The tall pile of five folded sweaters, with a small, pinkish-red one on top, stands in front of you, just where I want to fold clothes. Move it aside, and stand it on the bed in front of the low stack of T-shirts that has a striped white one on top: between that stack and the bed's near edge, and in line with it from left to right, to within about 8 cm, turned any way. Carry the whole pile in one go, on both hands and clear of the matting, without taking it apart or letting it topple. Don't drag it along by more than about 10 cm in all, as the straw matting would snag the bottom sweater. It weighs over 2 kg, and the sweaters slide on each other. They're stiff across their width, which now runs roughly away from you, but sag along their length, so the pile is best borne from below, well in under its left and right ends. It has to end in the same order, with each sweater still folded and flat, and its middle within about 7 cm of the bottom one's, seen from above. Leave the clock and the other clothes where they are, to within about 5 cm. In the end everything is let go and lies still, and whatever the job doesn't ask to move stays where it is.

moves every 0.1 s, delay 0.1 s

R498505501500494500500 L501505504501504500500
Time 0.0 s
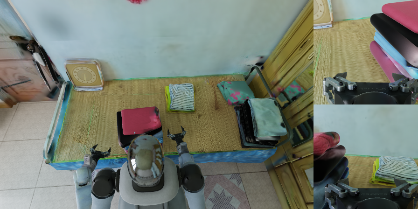C557 R535802405481525595598500520103e562782243 L403803367516556581598502480104e424767220

R496510502500489500500 L502509508502508500500
R499515503499486499500e546495520 L501515511502512499500e461496507
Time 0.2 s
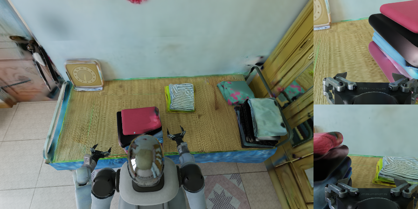C557 R533803405475525594597501526103e565782244 L404804368519555581597502476104e421767221

R497518503499483499500e549494525 L502517512503513498500e456496511
R497519504499481498500 L501521511502514499500
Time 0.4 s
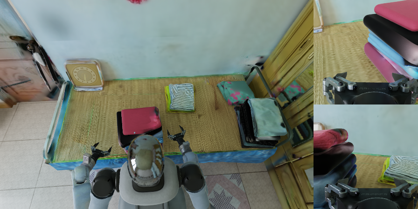C557 R532805405464525590593501537103e574781247 L405806371527553581594502467104e414767223

R498520504499482499500 L503521512502514498500
R498519505499483498500 L502519514502513498500
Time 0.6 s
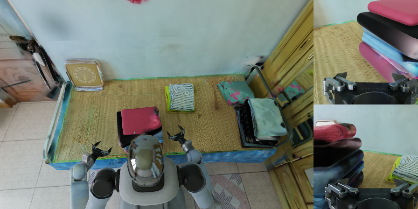C557 R530809405452526584587501550103e582780253 L406810373536551578590502457104e406767226

R497520504499482498500 L503519514502513498500
R495518504499482499500 L503518514503514498500
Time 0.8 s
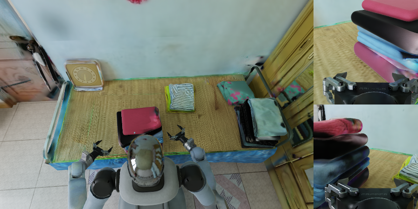C557 R529812406441527576579500561103e589780259 L407813375544549575586502448104e400768231

R496520505499483499500 L503518514502514498500
R495520504499482499500 L503519515502513498500
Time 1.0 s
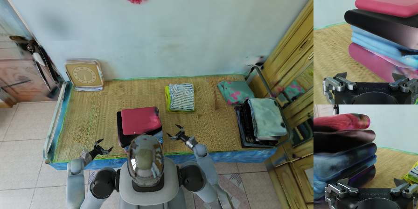C557 R527815406432527568570500571103e594780267 L409816378553547571580502440104e394770237

R495520505499482499500 L504518515502513497500
R495519505499482499500 L505519514502513497500
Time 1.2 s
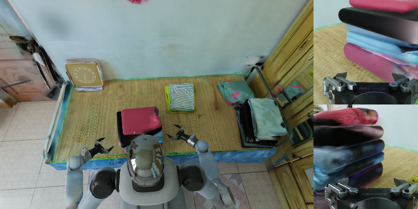C557 R525819406423528557560500580103e597780275 L410820381560545566573502432104e389772244

R494519505499483499500 L504518515502514497500
R494519506500483499500 L505518516501514497500
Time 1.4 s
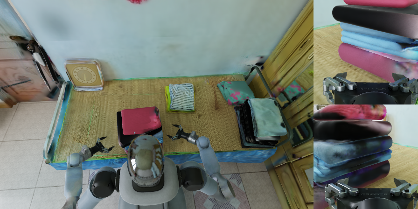C557 R523822406416529546548500588103e599781284 L412823383568542560566501425104e385773251

R493519505500482499500 L505518517501513498500
R493519505499482498500 L506517516502513497500
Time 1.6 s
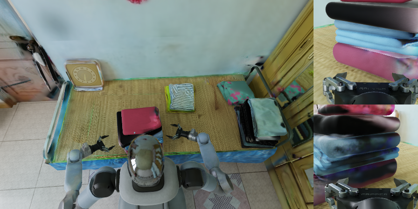C557 R521826407411529534536500593103e598782294 L414826386574540553558501418104e382776260

R492518506499483498500 L506518516502513497500
R491518505500483499500 L506518517501513497500e485501551
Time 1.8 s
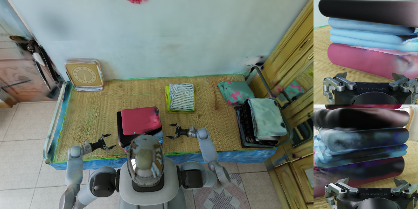C557 R519829407407530521522500597103e597783304 L416830388580538546549501413104e380778269

R492518505500484499500 L506516516501512497500e485497551
R496512505499490499500e495492537 L502512509499508499500
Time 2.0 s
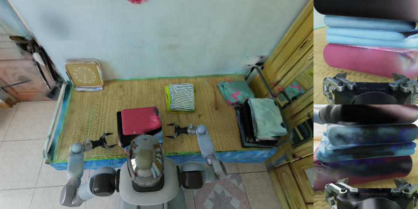C557 R516833407405530509509499600103e594784314 L418833391585535539541501409104e378778278

R497509505499492499500e499488532 L503510508499507499500
R498512501499491499500 L504509508500507498500
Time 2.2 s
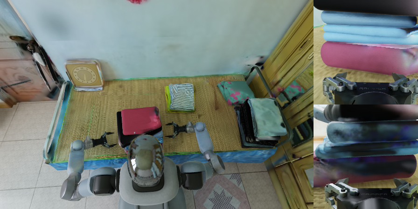C557 R515834408405531502502500600103e592782321 L419835393588535534536501407104e377778286

R495509503500492500500 L504508510501506498500e494494530
R496507503500494499500e494491525 L502507508500505499500e490489525
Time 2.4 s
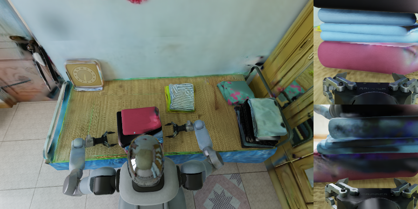C557 R514836407405531496495500600103e591781327 L420836394590532529531501405104e378779291

R499505502500496499500e501488520 L500507503499504501500
R500505501500496499500 L502505503500503500500
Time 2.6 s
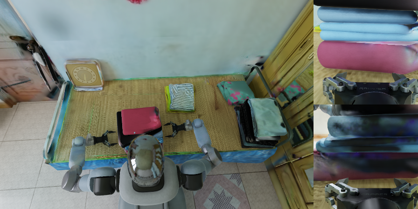C557 R513837408405531492492499600103e590780331 L420837396591532526528501404104e376777296

R499506501499496499500 L503505503500503499500
R497504502500496500500 L503505504500503499500e495492518
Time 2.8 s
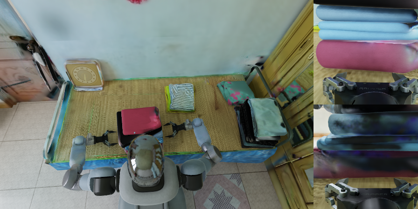C557 R513838408406532489488500599103e589778334 L421838396592532524526501403104e376777298

R498505502500496500500e496490519 L502504505500503499500e493489519
R499504501499497499500e499487519 L499506502499504501500
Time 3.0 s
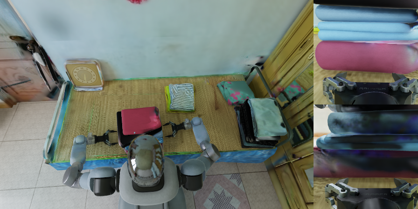C557 R512839408406531486485499599103e587777337 L422839397592530523524501403104e376776302

R502504501 L500503501
R502502501
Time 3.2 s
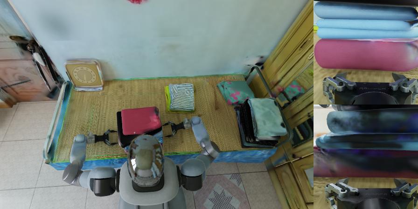C557 R511840408407532484483500599103e587775340 L422840397593531520521500402104e376775305

hold
hold
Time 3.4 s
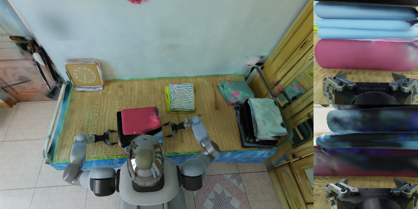C557 R512840408407532484483501599103e588775341 L422840397593531520521500402104e376775305

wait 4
R500502500 L500503500
R500504500 L500505500
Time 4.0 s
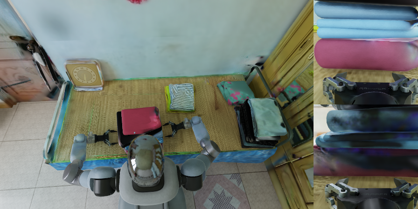C557 R512840408407532484483500599103e587775341 L422840397593531520521500402104e376775305

R500506500 L501506500
R500506499 L500506500e496494504
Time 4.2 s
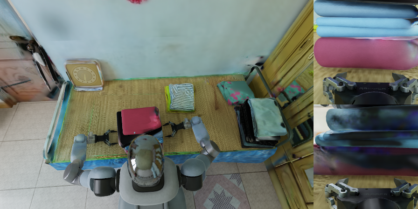C557 R512841408407532484484500599103e587775341 L422841397593531520521500402103e376775306

R500506499e499494508 L500506500e494493505
R500506499e500493509 L498507499
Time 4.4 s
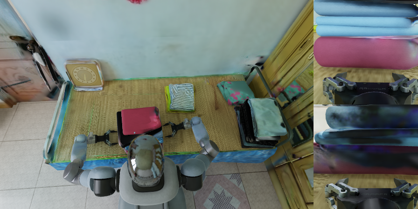C557 R512842408406532485484500599103e586775342 L422842397593531520521501402103e376774307

R502508499 L499506501
R502508500 L500505501
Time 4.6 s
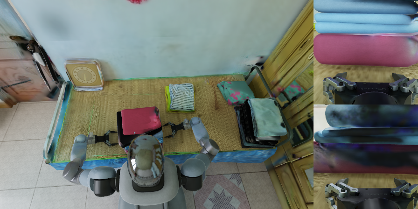C557 R512843408407532484483500599103e586774343 L422843397593531520521500402103e376774308

R500506500 L501506500
R500506500 L500506500e497496505
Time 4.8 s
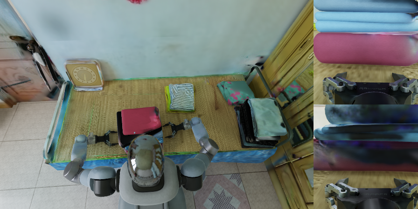C557 R512845408407532484483500599103e586774344 L422844397593531520521501402104e376774309

R500500500 L500500500
R500500500 L500500500500500500500
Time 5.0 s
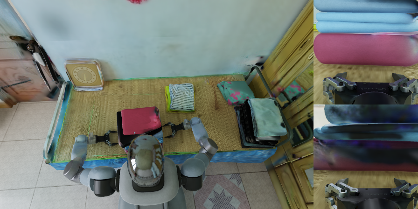C557 R512845409407532484483500599103e585774345 L422844398593530520521501402104e376773309

hold
R500501498
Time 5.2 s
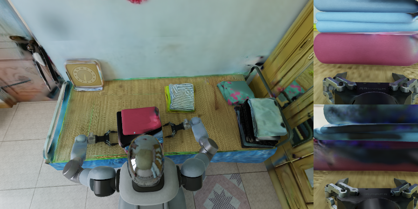C557 R512845409407532485484500599103e585774344 L422844398593530520521501402104e375772309

R500501498
R490500494500499502500 L508500502500499499500
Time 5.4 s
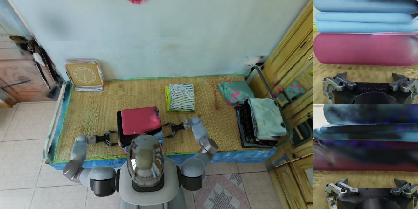C557 R512845409407532484484500599103e585774344 L422844398593530520521501402104e375773310

R481499491500500503500 L516499503500498498500
R472498491 L525499502
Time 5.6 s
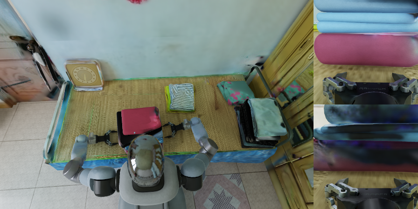C557 R510845408406531484484500599103e585774344 L424844399593529522522501403104e375773309

R471499491 L528500502
R474498493 L526499502
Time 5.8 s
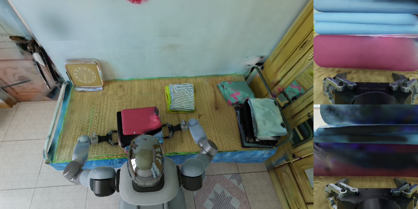C557 R504845407406530485484500599103e585776342 L428844399593529523523501403104e376774308

R477499493e499498503 L523499502e498498499
R480497495e500496504 L519498501e496496500
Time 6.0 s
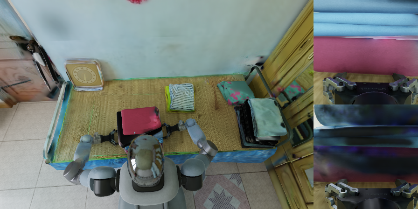C557 R499844406406530485484500599103e585776342 L433844400593529522523501403104e376774307

R484496496 L516496501
R482493496 L514494501
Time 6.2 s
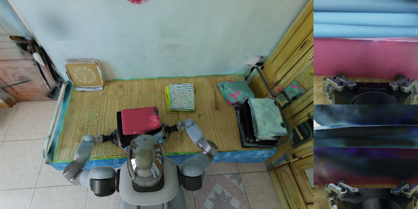C557 R497845406406531486485500599104e586775342 L437844400593529522523500403104e375773307

R481492495499498501500 L513493501
R480491494 L517492502500501499500
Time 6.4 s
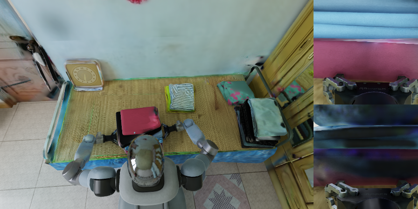C557 R496845406406532486485501599104e586775342 L437844400593530523524500403104e374773306

R477490494 L521491502
R476490495500499503500 L523491502
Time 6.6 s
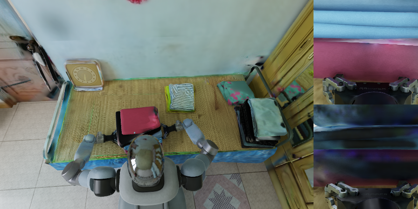C557 R494845405407532485485502599104e586775342 L438844401592531523524499403104e374772306

R476490495500499503500 L523491503501501497500
R476490495500498503500e496498505 L523491503501501497500
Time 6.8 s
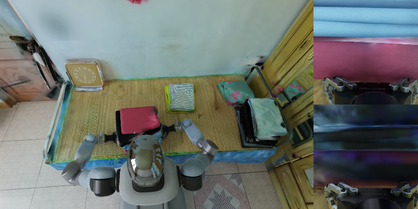C557 R492845405406532486486502599104e586775342 L440844401592532523524499403104e374773306

R475490494501498503500e495498506 L524491503501502497500
R477490494501498503500 L523492503501502497500
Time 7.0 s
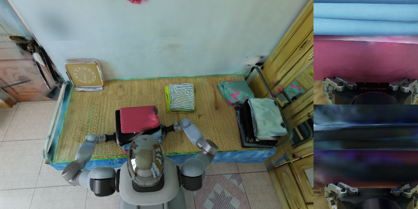C557 R490845405406532486486503599104e586775342 L442844401592531523525499403104e374773306

R478489495501498503500 L522492503501501497500
R479489496500498503500 L521492503
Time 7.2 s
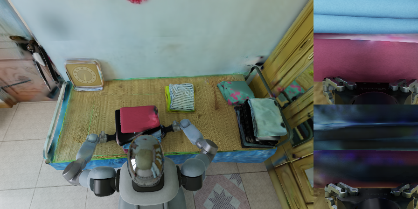C557 R488845404407532486486503599104e586775343 L444844401592531522524498403104e375773306

R479489495500498503500 L519492503
R484487496500498503500 L512489502
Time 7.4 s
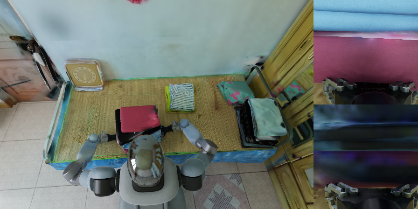C557 R487844404407532485486503599104e586775343 L446844401592531523524498403104e375774306

R490484497500498503500 L507487501
R492477498501499503500 L504481502
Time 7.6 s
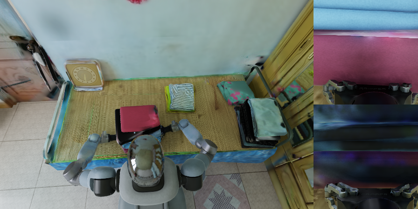C557 R486844404407532485485504599104e586775343 L447844401593531522524498403104e375774306

R493471500501499504500 L504475503e491490498
R492468502502499504500 L504470505502500498500e489488497
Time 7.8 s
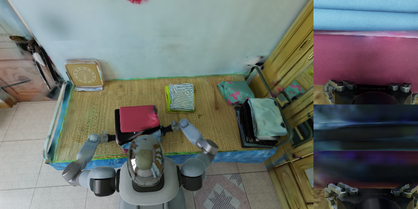C557 R486842403407533484485505599104e587774342 L447842400593531521523497403104e374772305

R492467503502499504500e510489504 L504469506
R492469505502499504500e509489504 L505470508503500498500
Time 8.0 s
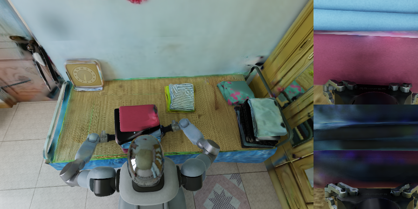C557 R486839402407532484485505599104e589773342 L447839399593532521523497403104e372770304

R491473503502499503500 L506474507503500497500
R491479502502499503500 L506481505502500497500
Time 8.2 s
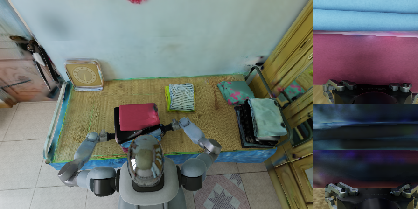C557 R486836403407532484485505599104e591771342 L447836400593531521523497403104e370769304

R491483502502499503500 L505485505502500498500
R491485502502499503500 L504487506
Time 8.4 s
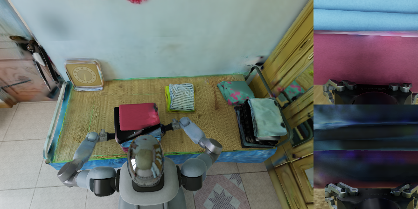C557 R487835403407532484485505599104e592770342 L447835400593531521523497403104e370768303

R491485502502499503500 L505487506502500498500
R492486502502499503500 L505488506502500498500
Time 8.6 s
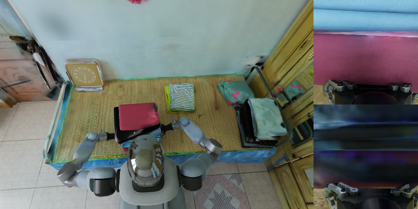C557 R486834403407532484485505599104e592770342 L447834400593531521523497403104e370768303

R492486502502499503500 L505487506503500498500
R493488501501499503500 L504489506502500498500
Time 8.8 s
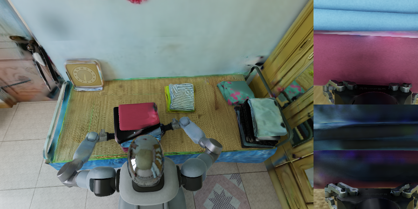C557 R486834403407532484485504599104e592770342 L447834400593531521523497403104e370768303

R493489500501499503500 L504490506
R493490501501499503500 L504490506
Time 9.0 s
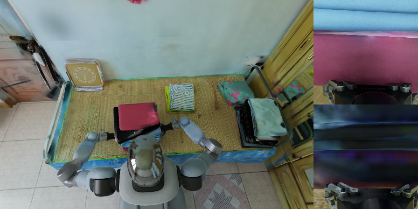C557 R486834403407532484485504599104e592770342 L447834400593531521523497403104e370768303

R493490501501499503500 L504491506
R493490501501499503500 L504491506
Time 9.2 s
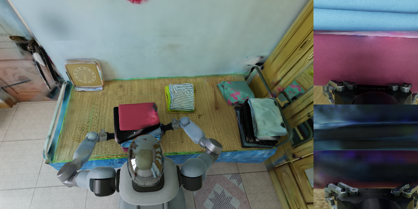C557 R486834403407532484485504599104e592770342 L447834400593531521523497403104e370768303

R493490501 L503491506
R493490501 L503491505
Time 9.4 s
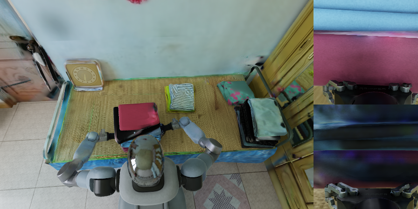C557 R486834403407532484484504599104e592770343 L447834400593531521523497403104e370768303

R493490501 L503491505
R501490502501501502500 L510491507
R508490502 L517491508502501498500
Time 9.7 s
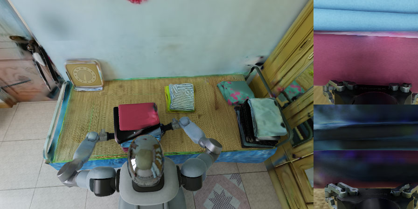C557 R486833403406532484485504599104e592770342 L448834400593531521523497403104e370768304

R521491502501502501500 L529492509502503498500
R529493502501503501500 L536492510502504499500
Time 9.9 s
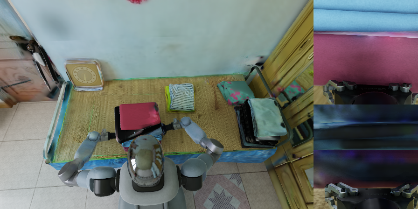C557 R490833403406532485486504599104e594769341 L451834401593530520522497402104e371769305

R518492502502502502500 L527491509501503499500
R518492502502502502500 L527490509501503498500
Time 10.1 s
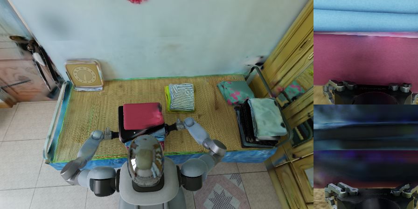C557 R496834403406533487488504599104e597768339 L457834402594530518520497402104e373771307

R523490502501503502500 L531493509501503499500
R529492503501504500500 L537493510502503498500
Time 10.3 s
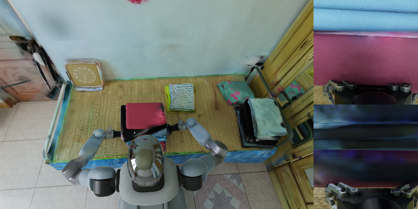C557 R501833403406533489490504599104e600767337 L462834402594531516518497402104e375772309

R530494502501504500500 L537491510502504498500e517513514
R530493503502503501500 L538491511501504499500
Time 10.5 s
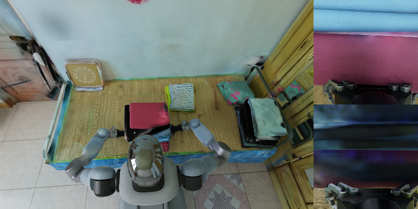C557 R508833403406534492493504600104e603765334 L469834403594530514515497401104e378774311

R531492503502503501500 L537491511501503498500
R532493504501504501500 L538491512502503498500
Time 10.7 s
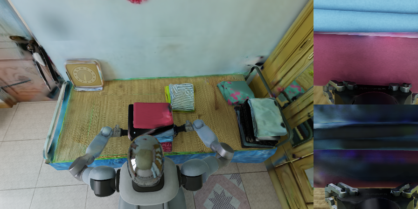C557 R515833403406535494495503600104e606763332 L476834404595530511512497401104e381777314

R533495503501504500500 L539493511501504499500
R533495503501504500500 L538492512501504499500
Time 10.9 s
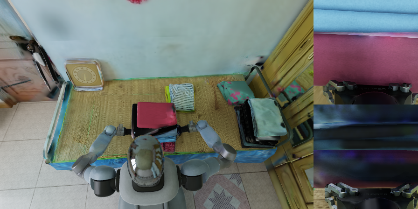C557 R522833403407536497498503600104e609761330 L483834405595530508510497400104e385779317

R533494504501504500500 L538491512502504498500e524510518
R533495504501504500500 L538492511501503498500e525510517
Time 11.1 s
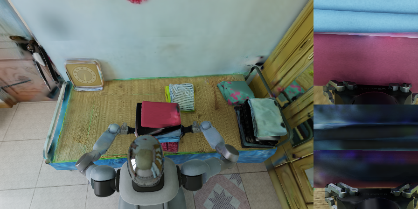C557 R529833403407537499501503600104e611759328 L490834406595531505506498400104e389780321

R533495504501504500500 L538492511501503498500
R533495504501504500500 L538491512501504498500
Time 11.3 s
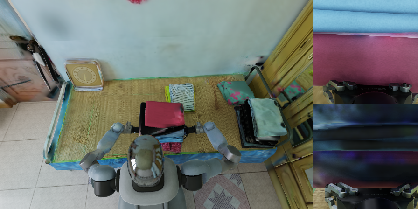C557 R536833403407537502503504600104e613757326 L497834407595530503504497400104e394782324

R535496504501504500500 L539491511501504499500
R534496504501504500500 L539492511501503499500
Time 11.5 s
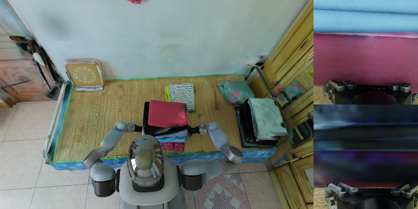C557 R543833403408538504506504600104e615756324 L505834408595530500501497400104e399783328

R534496504501504500500 L539492511501503498500
R535496504501504500500 L539492511501503498500
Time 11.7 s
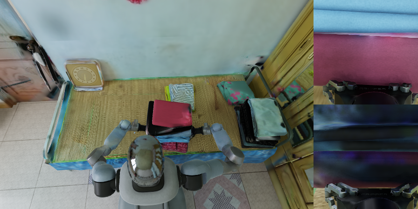C557 R550833403408539506508504600104e616755323 L512834409595530498498497400104e403783331

R535496504501505499500 L539492511501504499500
R535498504501505499500 L539492511501504499500
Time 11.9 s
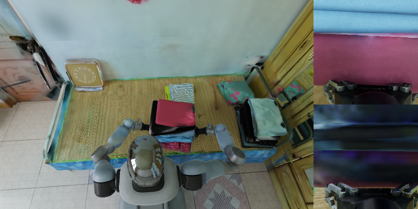C557 R557833402409539509511504599104e616754322 L519834410595530495496497400104e409784335

R535499504501504500500 L540493511501504498500
R533500504501504500500 L536495510501503498500
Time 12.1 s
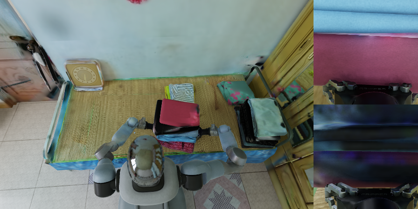C557 R564833402409540511514503599104e617753321 L526834411595530492493497400104e415783339

R533503505501504499500 L536498510501503499500
R530503505501504499500 L533500510501503499500
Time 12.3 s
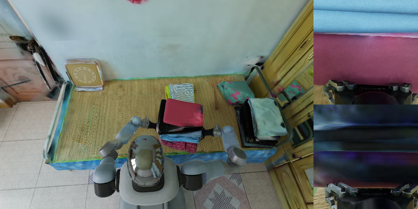C557 R571834402410541513516504599104e617753321 L533835412595530490490498400104e422782343

R523502506501504500500 L527498508
R517503507501503500500 L521500507500501498500
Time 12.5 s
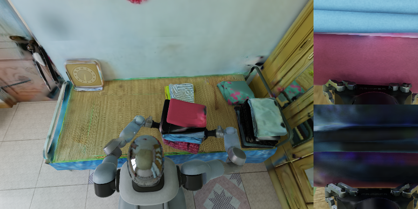C557 R577836401411542515518504598104e616754322 L539836413595530488488498401104e428781346

R514505507 L517503507501501499500
R512504505501502500500 L514502505
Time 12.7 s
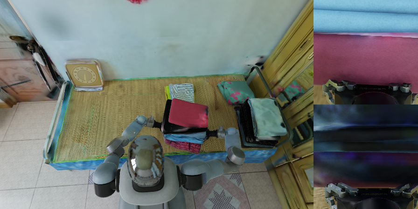C557 R580837402411542517520503598104e616754324 L542838414595530488488498401104e432780348

R507506503 L510501504501501500500e511490511
R503507503 L507501503501501501500e505491510
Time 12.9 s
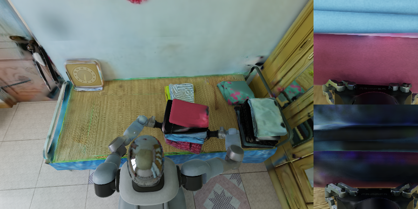C557 R582839402411542518521503598104e615753326 L544840414594530487487498401104e435779349

R501506504 L504502503
R501502504 L505498503501500500500
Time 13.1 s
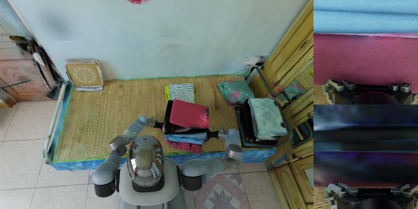C557 R582841402411543518521503598104e615753328 L544842414594532487486498401104e436777351

R501502504 L505498503501500501500
R501504503 L505499503500500502500
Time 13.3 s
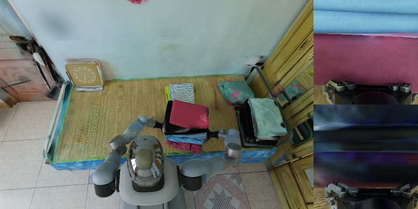C557 R582842402411542518522503598104e614752330 L544843414593533486486498401104e436776352

R500505502500499499500 L505499503501500502500
R499505502 L506499502
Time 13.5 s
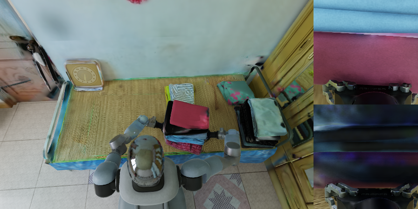C557 R583843402412543518521502598104e614752331 L544844414593535486486498401104e436776352

R498503503 L505499501501500501500
R497501503 L505499501
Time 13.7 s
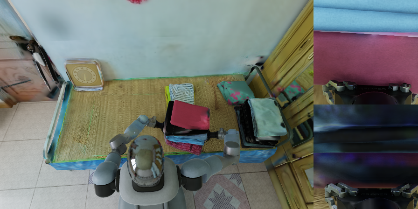C557 R583844402412544518521502598104e613752332 L544844414592536487486499401104e436776352

R497499504 L504499501
R497498504 L504498500
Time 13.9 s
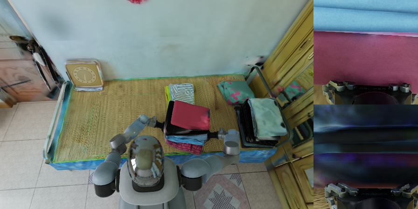C557 R583844402412544518521502598104e613752333 L544844415592537486486499401104e436775353

R497498504 L504498500
R497498504 L504498500
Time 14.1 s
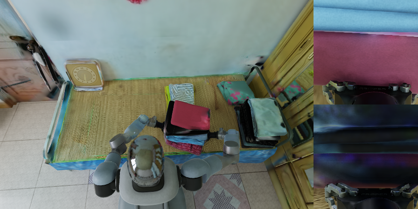C557 R583844402412545518521503598104e613752333 L544844415592537486486499401104e436775353

R497497504 L504498500
R497497504e500503497 L504498500
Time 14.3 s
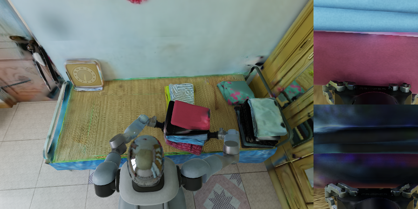C557 R583844402412545518521503598104e613751333 L544844415592537486486499401104e436775353

R497498504e500504497 L504498500
R497498504e500504496 L504498500
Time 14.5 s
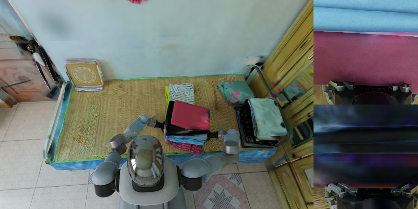C557 R583844402412545517521503598104e613751333 L544844415592537486486499401104e436775353

R497497504 L504498500
R497498503 L504498500
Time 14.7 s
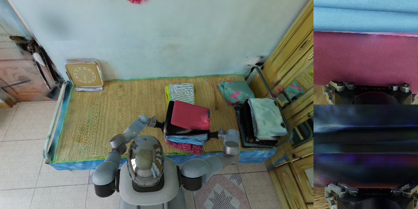C557 R583844402412545518521502598104e613752333 L544844415592537486486499401104e436775353

R497498503 L504498500
R497498503 L504498500
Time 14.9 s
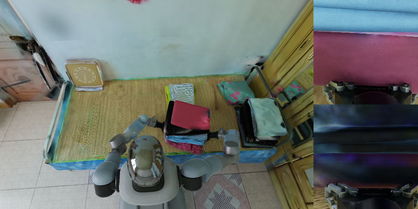C557 R583844402412544518521502598104e613752333 L544844415592537487486499401104e436775353

R497498503 L504498500
R497498503 L504498500
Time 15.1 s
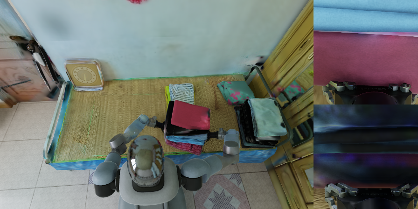C557 R583844402412544518521502598104e613752333 L544844415592537487486499401104e436775353

R503498502501500499500 L499499501
R509499500501499497500 L494499502501500501500
R516499499501500496500 L484499504
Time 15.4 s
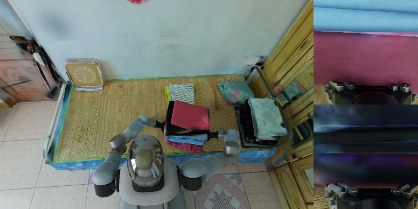C557 R584845402413546517521502598104e613751333 L544844415592537487486499401104e435775353

R520499500502501496500 L477499506
R525499499501502496500 L470499507
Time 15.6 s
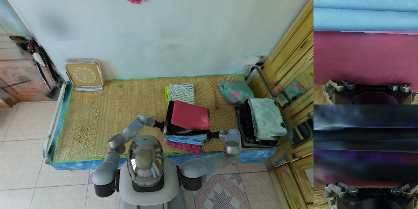C557 R586845401414548517520501598104e614750333 L540844415592538487486500401104e433775353

R525499498500504496500 L465499509
R528501496499507494500e514490481 L462499511
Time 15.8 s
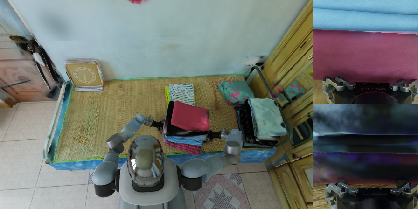C557 R590844401415549519522499598104e615749331 L534844416592538486485500401103e431775353

R527503492498508493500e518484476 L463499510
R516500495498506496500 L474500507
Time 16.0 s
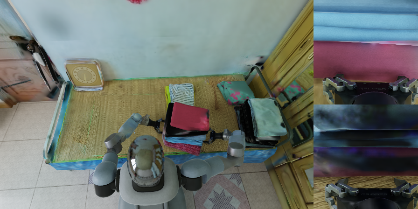C557 R596844401419553523527499596104e617747328 L527843419592537486485500401103e428774353

R512500493497506497500 L473503505
R513499494498507496500 L474500504
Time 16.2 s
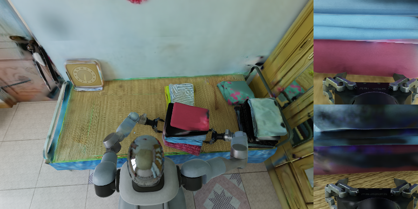C557 R599844401421555527531499595104e620744324 L523843420592537487485500401103e426773354

R516498492498507496500 L472500506
R508500493498504498500 L482501504
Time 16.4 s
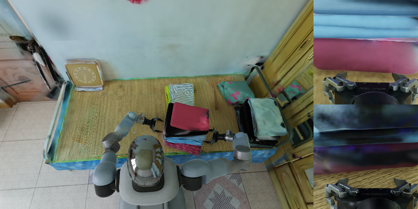C557 R602843400424558531536498593104e622740322 L518842421592537487485500401103e424772354

R509494493497505497500 L480494503
R515485494497508495500 L474485504e473490500
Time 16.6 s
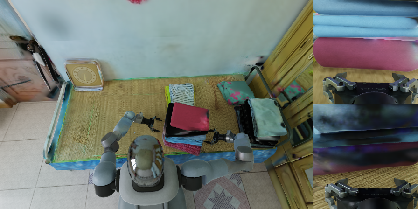C557 R603842399426559532539499592104e624737319 L515841422592537487486500401103e422771354

R512486495498505497500e510481479 L479489504e478491501
R501496495e503497491 L492501499
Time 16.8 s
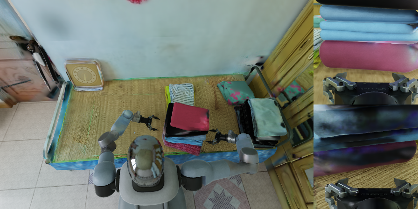C557 R606839399430562535544499590104e626732315 L510837424592536488487500401103e418770354

R499503496 L500504496
R504503497 L499504498
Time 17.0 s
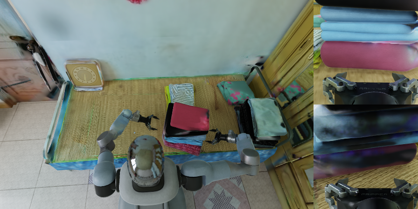C557 R605838399429561535544500590104e626732314 L509836424592537487486500401103e417769355

R504503497 L498505498
R504503497 L497505498
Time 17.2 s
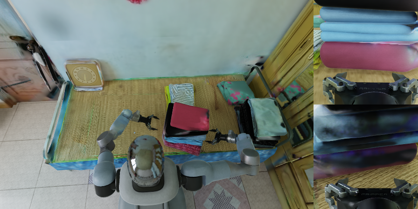C557 R605838399429561535544500590104e626732314 L509836424592537487486500401103e417769355

R503502498 L498504499
R503502499 L499503499
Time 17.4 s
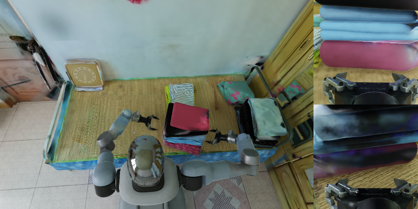C557 R605838398429561535544500590104e626732314 L509837423592537487486500401103e417769355

R503501499
hold
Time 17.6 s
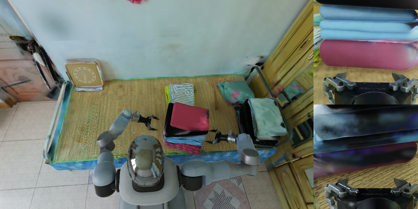C557 R606838398430562535544500590104e626732314 L509837423592538487486500401103e417769355

hold
hold
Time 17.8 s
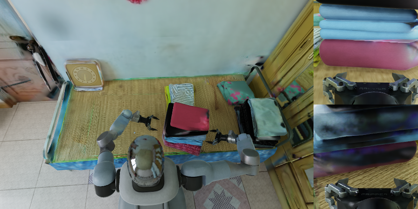C557 R606839398430562535545500590104e626732314 L509838423592538487486500401103e417769354

hold
hold
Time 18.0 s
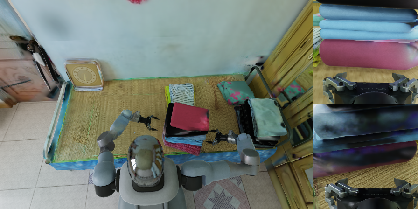C557 R606839398430562535544500590104e626732314 L509838423592538487486500401103e417769354

hold
hold
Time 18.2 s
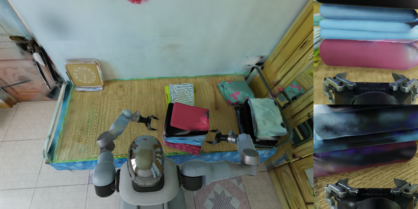C557 R606839398430562535544500590104e626732314 L509838423592538487486500401103e417769354

hold
hold
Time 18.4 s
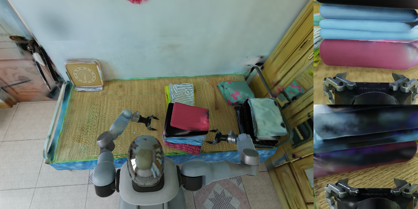C557 R606839398430562535544500590104e626732314 L509838423592538487486500401103e417769354

hold
hold
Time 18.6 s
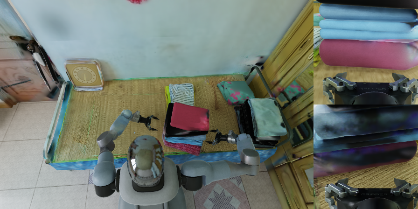C557 R606839398430562535544500590104e626732314 L509838423592538487486500401103e417769354

hold
hold
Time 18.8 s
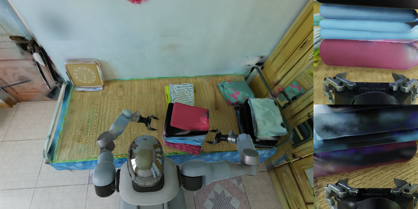C557 R606839398430562535544500590104e626732314 L509838423592538487486500401103e417769354

done
